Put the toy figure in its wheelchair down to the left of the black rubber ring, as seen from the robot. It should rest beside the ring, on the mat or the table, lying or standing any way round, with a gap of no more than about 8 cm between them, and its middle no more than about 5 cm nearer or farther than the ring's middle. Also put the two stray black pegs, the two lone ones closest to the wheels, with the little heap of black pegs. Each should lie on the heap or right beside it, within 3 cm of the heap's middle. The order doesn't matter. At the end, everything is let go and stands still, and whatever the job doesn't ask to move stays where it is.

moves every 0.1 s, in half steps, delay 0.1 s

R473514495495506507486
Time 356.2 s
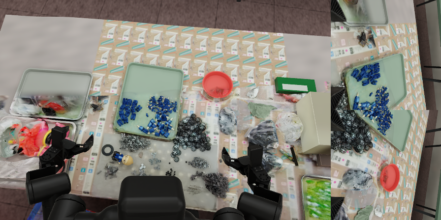C567 R578764325485560579598498520108e564751203 L413764340526559577594502466109e409754220

R447528492491512511486
R429530492492514515489
R451518495495508511495
R451516497493506511485
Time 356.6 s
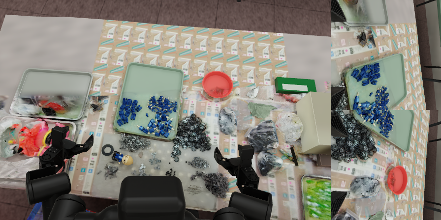C567 R570769323488563576599505512095e558753205 L413764340526559577594502466109e409754220

R447526492489512511486
R429528494490512515489
R449518496493506511495e470504503
R451520495495506509485e485498492
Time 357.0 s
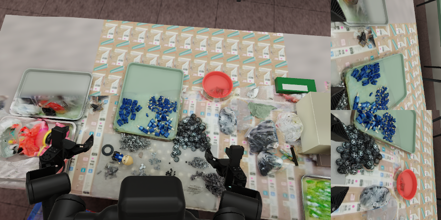C567 R558775322487567573599514504081e549756208 L413764340526559577594502466109e409754220

R481512494490508503486
R467522490485508508489
R460530488479512508500e544506533
R465522492481506508500e552506532
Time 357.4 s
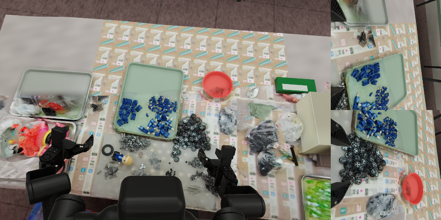C567 R550779321488570570598519498067e549756208 L413764340526559577594502466109e409754220

R465524492479510506485e537510544
R450530487475514507486e497514549
R434536485473514509489e479514543
R422540487469514510482e478512539
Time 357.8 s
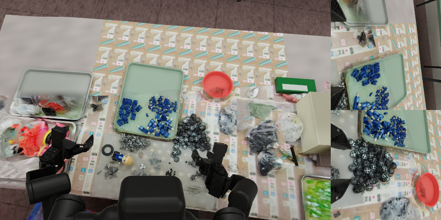C567 R543783319490578562597521489055e551757213 L413764340526559577594502466109e409754220

R416542487469510510485
R433534491477506507489
R437528491478508504482e593492524
R434532489472510503485e713460567
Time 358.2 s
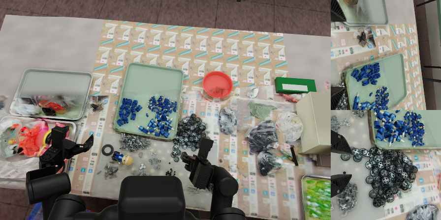C567 R529790317491588547594523475038e551758221 L413764340526559577594502466109e409754220

R448534482475504497489e713444589
R449546474469506493492e694414653
R447552474465508492494e643400699
R468540483473506491500e583418662
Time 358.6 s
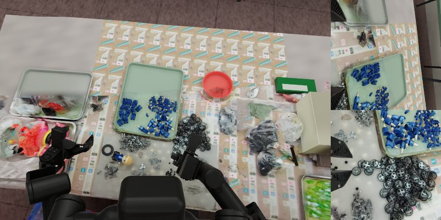C567 R516795315490594533591522466023e580750237 L413764340526559577594502466109e409754220

R481540490474508487500e534430645
R476534499479508490500
R470526501483506494500
R478516500488504497500e484478558
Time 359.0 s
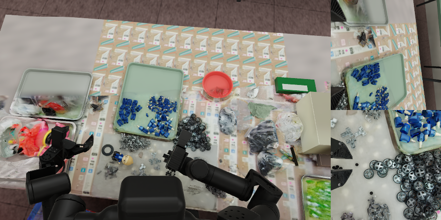C567 R510802312496599515590510457020e588739263 L413764340526559577594502466109e409754220

R486516502490502497500e487484544
R490518503492504497500
R488518501492504497500
R490516499492504497500e487488530
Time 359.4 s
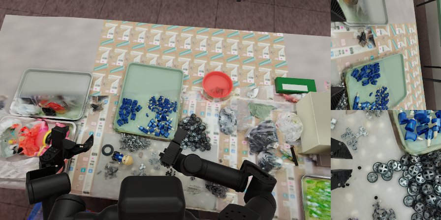C567 R507806312498600508589505454020e584737271 L413764340526559577594502466109e409754220

R492514499492504499500e492480535
R494510505496502498500
R494510503496502498500
R492512499494502499500
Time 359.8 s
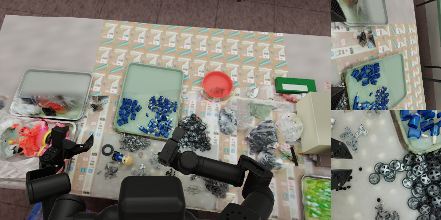C567 R506808312499600503587502452020e582735276 L413764340526559577594502466109e409754220

R494510499494502499500e493478531
R498504500e499476528
R505498508
hold
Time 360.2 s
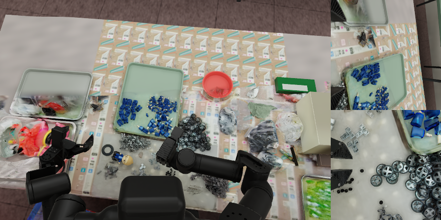C567 R505810312500600500587500451020e581732279 L413764340526559577594502466109e409754220

hold
hold
R504506502
R506508503
R508508503
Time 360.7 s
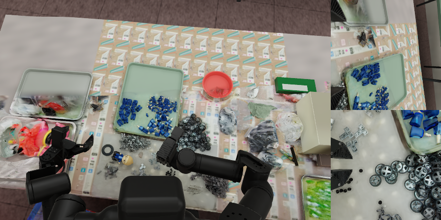C567 R505810312500600500587500451020e581732280 L413764340526559577594502466109e409754220

R508508503e506474519
R508510503e507468525
R513506509
R509506505
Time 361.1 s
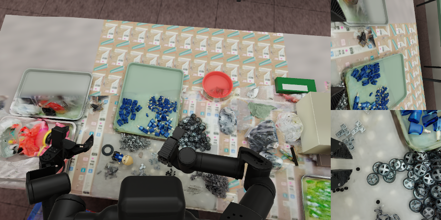C567 R506812313499600500587500451020e582729282 L413764340526559577594502466109e409754220

R508508503
R506508503e502480514
R506510503e502478518
R509508507
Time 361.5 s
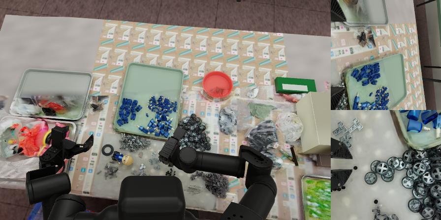C567 R507814313499600499587500451020e583727283 L413764340526559577594502466109e409754220

R506508503
R504512502
R504514502
R504512500e497486512
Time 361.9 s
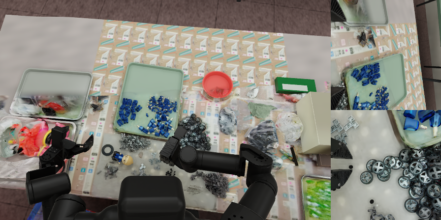C567 R508815314500600500587500451020e583725284 L413764340526559577594502466109e409754220

R500512498e496484515
R500510502
R498510500
R498508500
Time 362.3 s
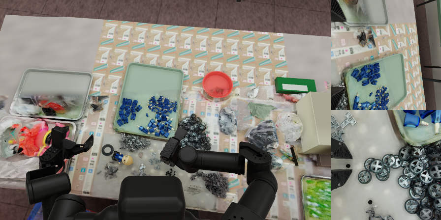C567 R509818314500600500587500450020e582724286 L413764340526559577594502466109e409754220

R498508498
R498508498
R498508498e495492509
R498508498e495492511
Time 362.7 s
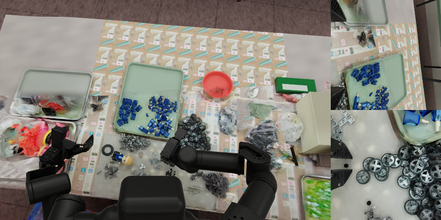C567 R509819314500600500587500450020e582724286 L413764340526559577594502466109e409754220

R498506500
R500500500
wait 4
R500498498
R500498498500500500485
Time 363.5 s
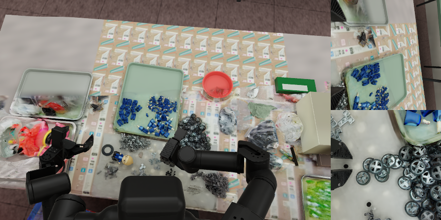C567 R509820314500600500587500451020e581723287 L413764340526559577594502466109e409754220

R500498498500500500485
R500498500500500500490
hold
hold
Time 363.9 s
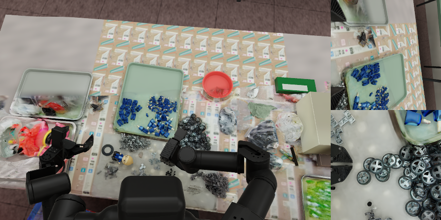C567 R509820314500600500587500451006e582723287 L413764340526559577594502466109e409754220

hold
R500488500500500500505
R500476500
R498460496
R499448490
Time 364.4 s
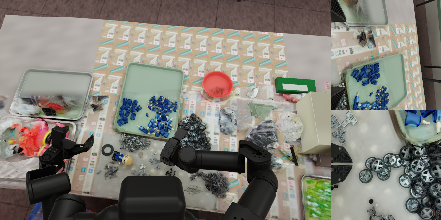C567 R509817313500600500587500451006e582722287 L413764340526559577594502466109e409754220

R497466494
R498488500e501488506
Re499492506
hold
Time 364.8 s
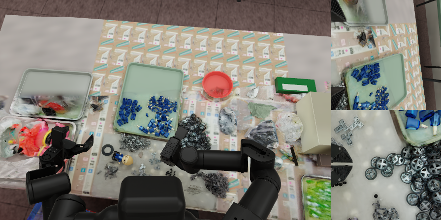C567 R509811312500600500587500450006e584720287 L413764340526559577594502466109e409754220

hold
hold
R502502484500514500500
R506502467500526500500
R509504453498530500500
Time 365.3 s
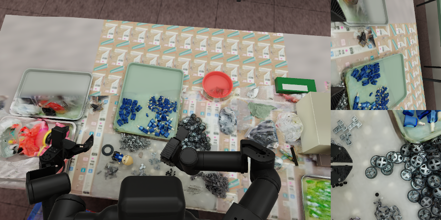C567 R510811311500600501583500445006e584720287 L413764340526559577594502466109e409754220

R509506455498532500500
R507512457498530500500
R507518459498528500500e499514490
R507522469498516500500e498506498
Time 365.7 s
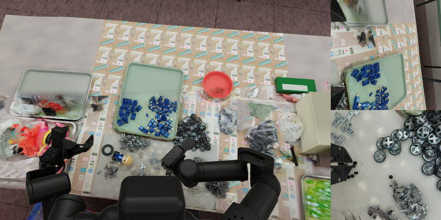C567 R511813304500600500568500427006e585725283 L413764340526559577594502466109e409754220

R502522484
R500514496
R502510498
R500506498500500500514
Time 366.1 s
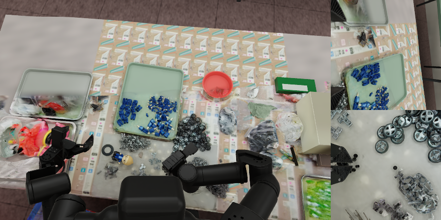C567 R512816301499600500565500424006e585726282 L413764340526559577594502466109e409754220

R500504500500502500514
R500502500500502500511
hold
Re499494506
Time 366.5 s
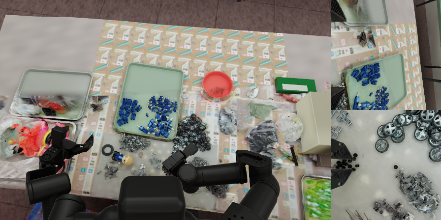C567 R512816300499600500565500424019e585726282 L413764340526559577594502466109e409754220

Re499494506
hold
R504480504500512500500
R509460507500526500500
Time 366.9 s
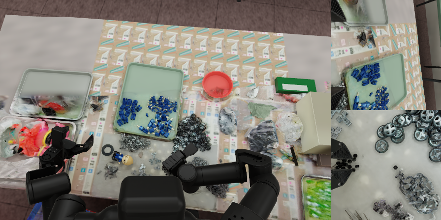C567 R512816301500600500563500423019e585725283 L413764340526559577594502466109e409754220

R518462520500532500500
R530474531500534500500
R538488536500536500500
R538496536500534500500
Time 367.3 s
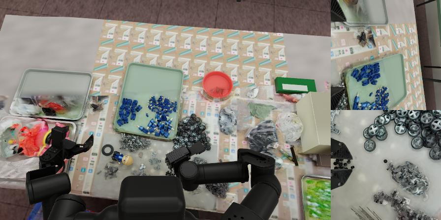C567 R516810305500600500545500410019e586725282 L413764340526559577594502466109e409754220

R525500523500520500500e508488501
R521502522500518500500e506488503
R525500525502520500500
R527502527502520500500
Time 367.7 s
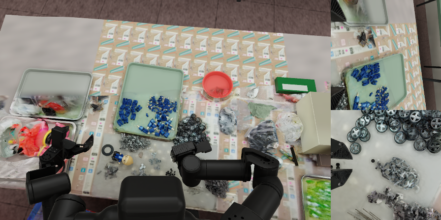C567 R521809310499600500529500404019e587724281 L413764340526559577594502466109e409754220

R518504514500514500500
R511508511500512500500
R511512507498512500500
R509512505498510500500
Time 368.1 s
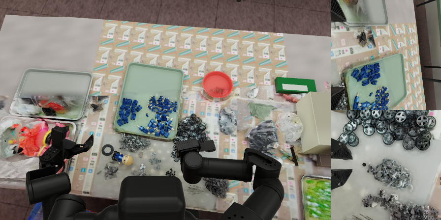C567 R524810313499600501521501402019e588724280 L413764340526559577594502466109e409754220

R507512505500510500500
R505512506500510500500
R504512504500510500500
R505510506500508500500
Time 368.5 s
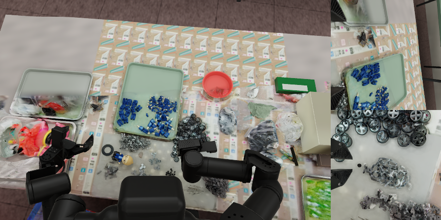C567 R526813315499600500513500401019e588726279 L413764340526559577594502466109e409754220

R504506502
hold
hold
hold
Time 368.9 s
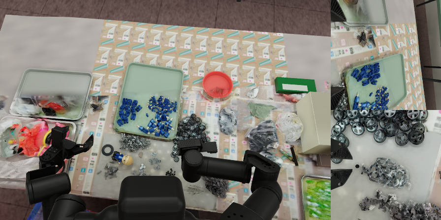C567 R527814315499600500510500401019e587727278 L413764340526559577594502466109e409754220

R506512501500508500500
R513524505500512500500
R510528501498508498500
R504524498
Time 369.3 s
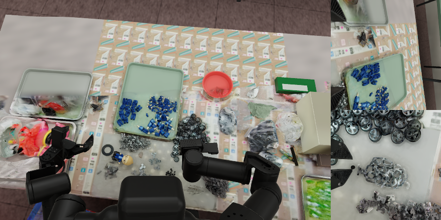C567 R528816316499600500505500400019e587729277 L413764340526559577594502466109e409754220

R498516498e494520485
R500512498e496518484
R497508494500502502486
R500502498500502500486
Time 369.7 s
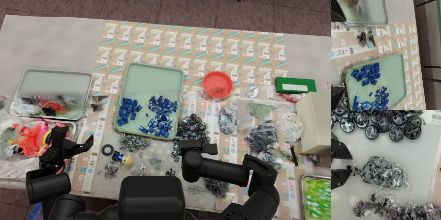C567 R528820316500600500505500400017e586732275 L413764340526559577594502466109e409754220

R500500500500500500491
hold
hold
hold
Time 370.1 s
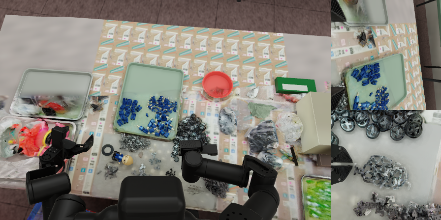C567 R528820316499600500504500400006e586732275 L413764340526559577594502466109e409754220

R500488500500500500505
R500476500
R496458496
R491448493
R492466497
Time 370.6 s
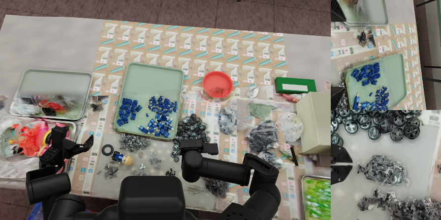C567 R528814315500600500504500400006e587730276 L413764340526559577594502466109e409754220

R498488500
hold
hold
hold
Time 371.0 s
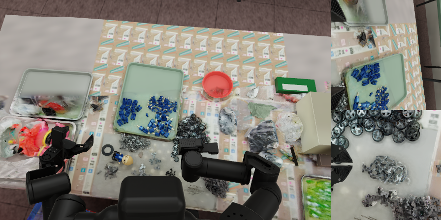C567 R527811315499600500504500400006e587729278 L413764340526559577594502466109e409754220

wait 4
R476502483
R452502463
R452502465
R456502469
R452502467
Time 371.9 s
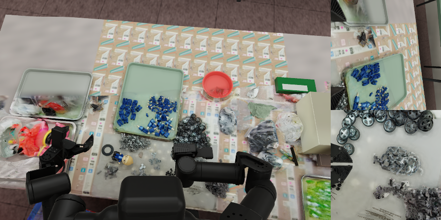C567 R521811309500600500504500400006e582731279 L413764340526559577594502466109e409754220

R447510462
R458514468
R477522476
R486530481
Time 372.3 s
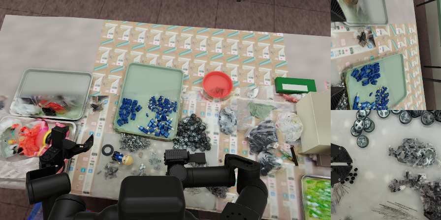C567 R513813304499600501504501400006e576735280 L413764340526559577594502466109e409754220

R495520494
R496510498
R498504502500500500514
R498502502500500500514
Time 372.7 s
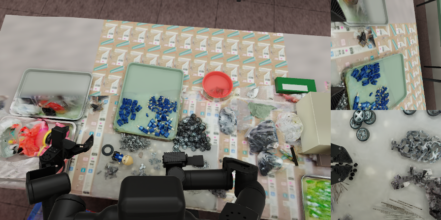C567 R512816302500600500505500400007e575738278 L413764340526559577594502466109e409754220

R498502500500500500511
R496502500500500500505
hold
hold
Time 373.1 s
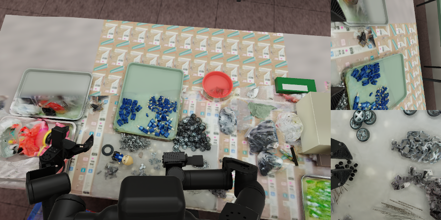C567 R511816303500600500505500400019e574738278 L413764340526559577594502466109e409754220

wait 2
R506472501
R510442503
R534428516
R559434520
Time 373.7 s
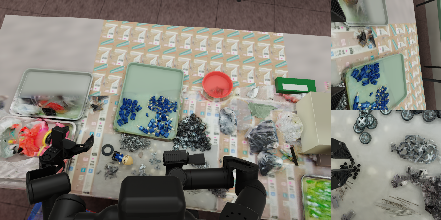C567 R513809303499600500505500400020e577735279 L413764340526559577594502466109e409754220

R574434528
R574436530
R544462519
R515484508
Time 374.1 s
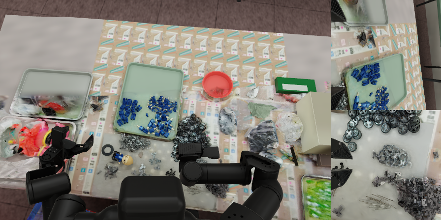C567 R526798307500600500505500400020e588726279 L413764340526559577594502466109e409754220

hold
hold
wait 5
L517514490495514507493
L534530480491528511493
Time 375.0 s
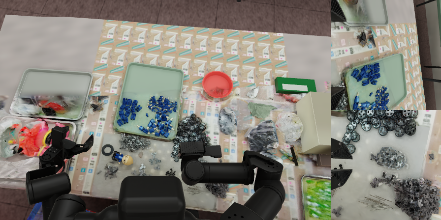C567 R527796308500600500505500400020e589725279 L414765340527559576594503465108e408753220

L540540475489532513488
L539542473487532513491
L541540473488532515488
L542540475488532515492
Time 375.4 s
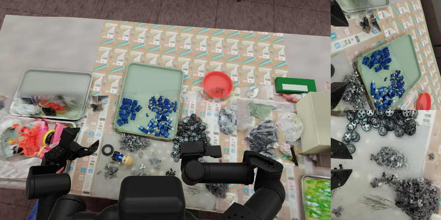C567 R527796308500600500505500400020e589725279 L421771336536567565583508445096e397748218

L543542473487534513489
L541540473487534513492
L539540473487532513488
L540538475490534515491
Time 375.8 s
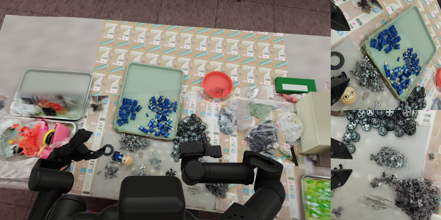C567 R527796308500600500505500400020e589725279 L430779331543576549567510426084e386742222

L540536477490534515488
L540536477489532513492
L540536477489532513488
L540536477489534513492
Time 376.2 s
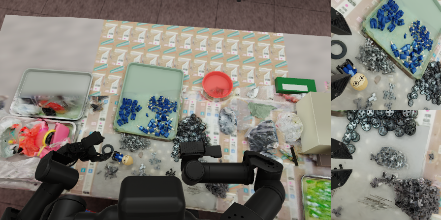C567 R527796308500600500505500400020e589725279 L437786326544583533547510412071e377737231

L540536477490534515494
L540536477490532515500
L525520487495520509500
L521516492495518507500
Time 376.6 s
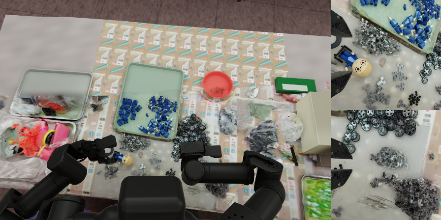C567 R527796308500600500505500400020e589725279 L445793321542589517526507404065e373733244

L523520487495520509500
L523522487495520509500
L515512492496512504500
L512510497496510504500
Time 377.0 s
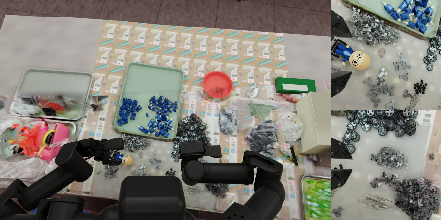C567 R527796308500600500505500400020e589725279 L449797318539592509514504401065e373732251

L511510495496510504500
L511510495498510504500
L509508495498508504500
L509508495496508504500
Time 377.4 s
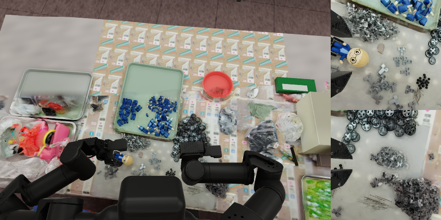C567 R527796308500600500505500400020e589725279 L451799317536593505507502400065e374732255

L510508497498508502500
L510508497498506502500
L508508495498506502500
L506504497
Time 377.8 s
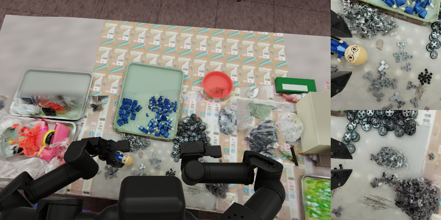C567 R527796308500600500505500400020e589725279 L453801316535594501502501400065e375733258

hold
hold
hold
L512526503
L523552504500498500500
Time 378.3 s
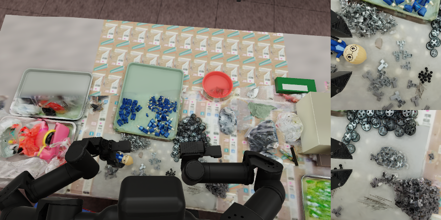C567 R527796308500600500505500400020e589725279 L453802316534594501501501400065e375733258

L520558498
L510552497
L502544498
L500538496
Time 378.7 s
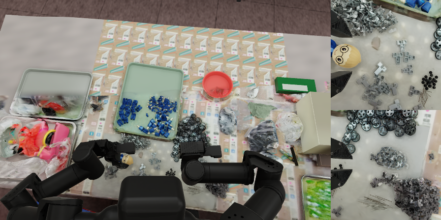C567 R527796308500600500505500400020e589725279 L457812317534594501502501400065e379738258

L500524496
L500514496
L500506498500498500471
L500504498500498500471
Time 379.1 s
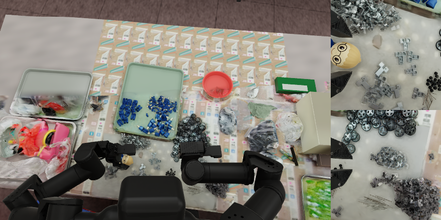C567 R527796308500600500505500400020e589725279 L457816317534594501502501400061e380739257

L500502498498500500478
L500500500500500500490
L500500500500500500490
L500500498500500500490
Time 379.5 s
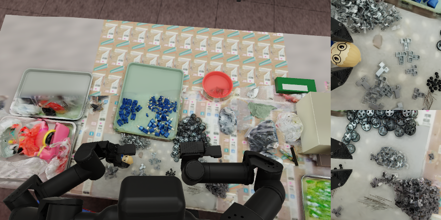C567 R527796308500600500505500400020e589725279 L457816317534594501502500400046e380739257

L500486498
L500472498
L500450504
L499432508
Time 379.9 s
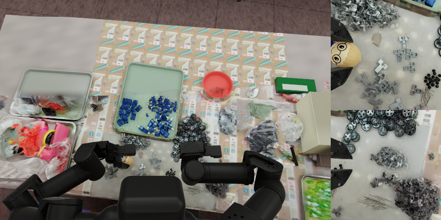C567 R527796308500600500505500400020e589725279 L457813315534594500502499400046e380738257

L499454510
L499482510
L498498504
L498498504
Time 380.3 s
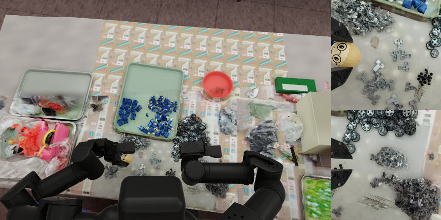C567 R527796308500600500505500400020e589725279 L457806316534594500502500400046e379737259

L498498504
L498498504
L498498502
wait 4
L471500507500510500490
L441498515500520500490
L439502517500516502490
L443502512500516502490
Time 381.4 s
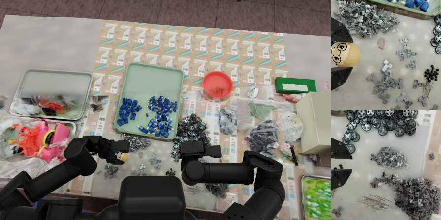C567 R527796308500600500505500400020e589725279 L450805318534594498493501400046e374732258

L437502509498522500490
L425500516500522502490
L428500518500522502490
L427502516498524500490
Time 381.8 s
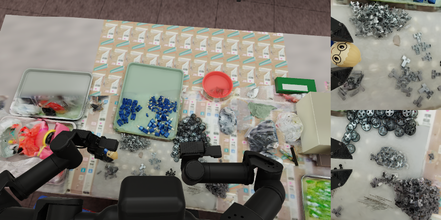C567 R527796308500600500505500400020e589725279 L438805321533594493477501403046e368724258

L428500520500522500490
L426498522500522502490
L426498520500524502490
L436500519500520500490
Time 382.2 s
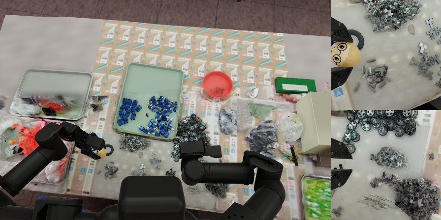C567 R527796308500600500505500400020e589725279 L424805324531594486459500409046e366719259

L438516517500516500490
L439530517500514500490
L459542509498506500490
L479546506
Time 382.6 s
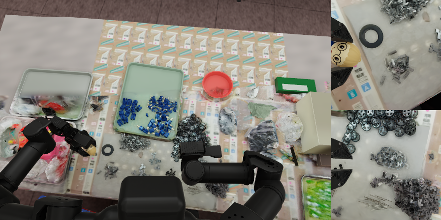C567 R527796308500600500505500400020e589725279 L411809327529594483449500414046e368720262

L496540500
L500532498
L502520500
L502512498
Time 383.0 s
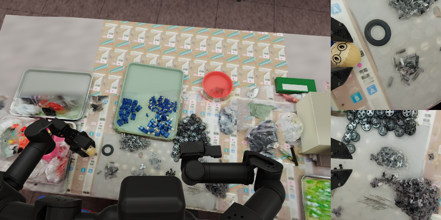C567 R527796308500600500505500400020e589725279 L409816327529594483449500414046e370724264

L502504500500500500515
L504504498500500500515
L504504498500500500512
L502504496500500500505
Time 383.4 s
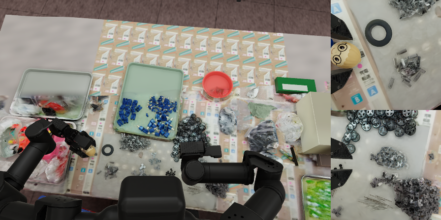C567 R527796308500600500505500400020e589725279 L409816328529594483449500414057e371724264

L502504496
L502502496
hold
hold
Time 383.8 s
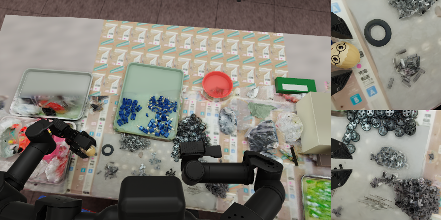C567 R527796308500600500505500400020e589725279 L410817328529594483449500414060e370724264

L500478498
L500454500
L496434502497502494500
L494426499495502489500
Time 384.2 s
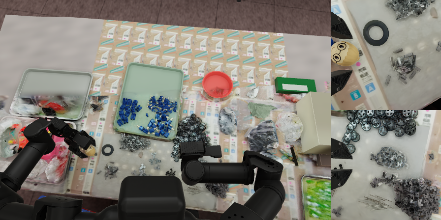C567 R527796308500600500505500400020e589725279 L410811326530594482449499414060e369722263

L485422496494500485500
L481418492492498483500
L485454496495498491500
L492488503
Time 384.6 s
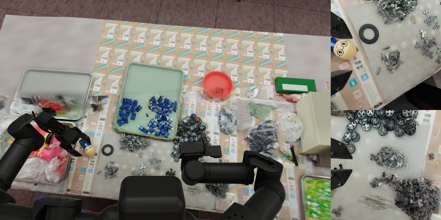C567 R527796308500600500505500400020e589725279 L408796325540589477449500414060e365716262

hold
hold
hold
hold
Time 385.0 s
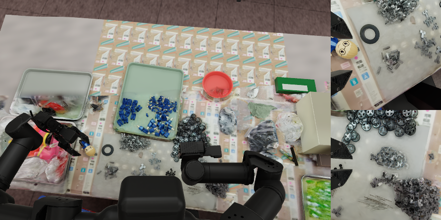C567 R527796308500600500505500400020e589725279 L407796325540589477449500414060e365716262

hold
hold
hold
hold
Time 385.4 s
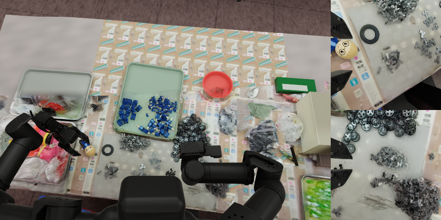C567 R527796308500600500505500400020e589725279 L407796325540589477449500414060e365716262

hold
hold
hold
hold
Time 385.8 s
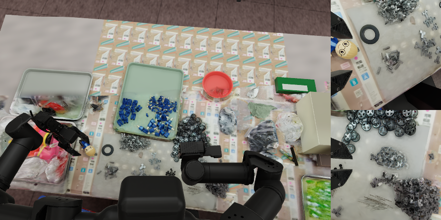C567 R527796308500600500505500400020e589725279 L407796325540589477449500414060e365716262

hold
hold
hold
hold
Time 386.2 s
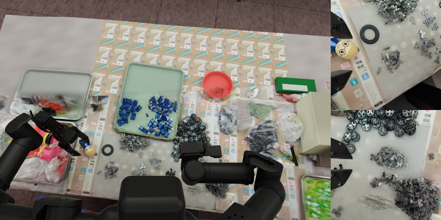C567 R527796308500600500505500400020e589725279 L407796325540589477449500414060e365716262

done
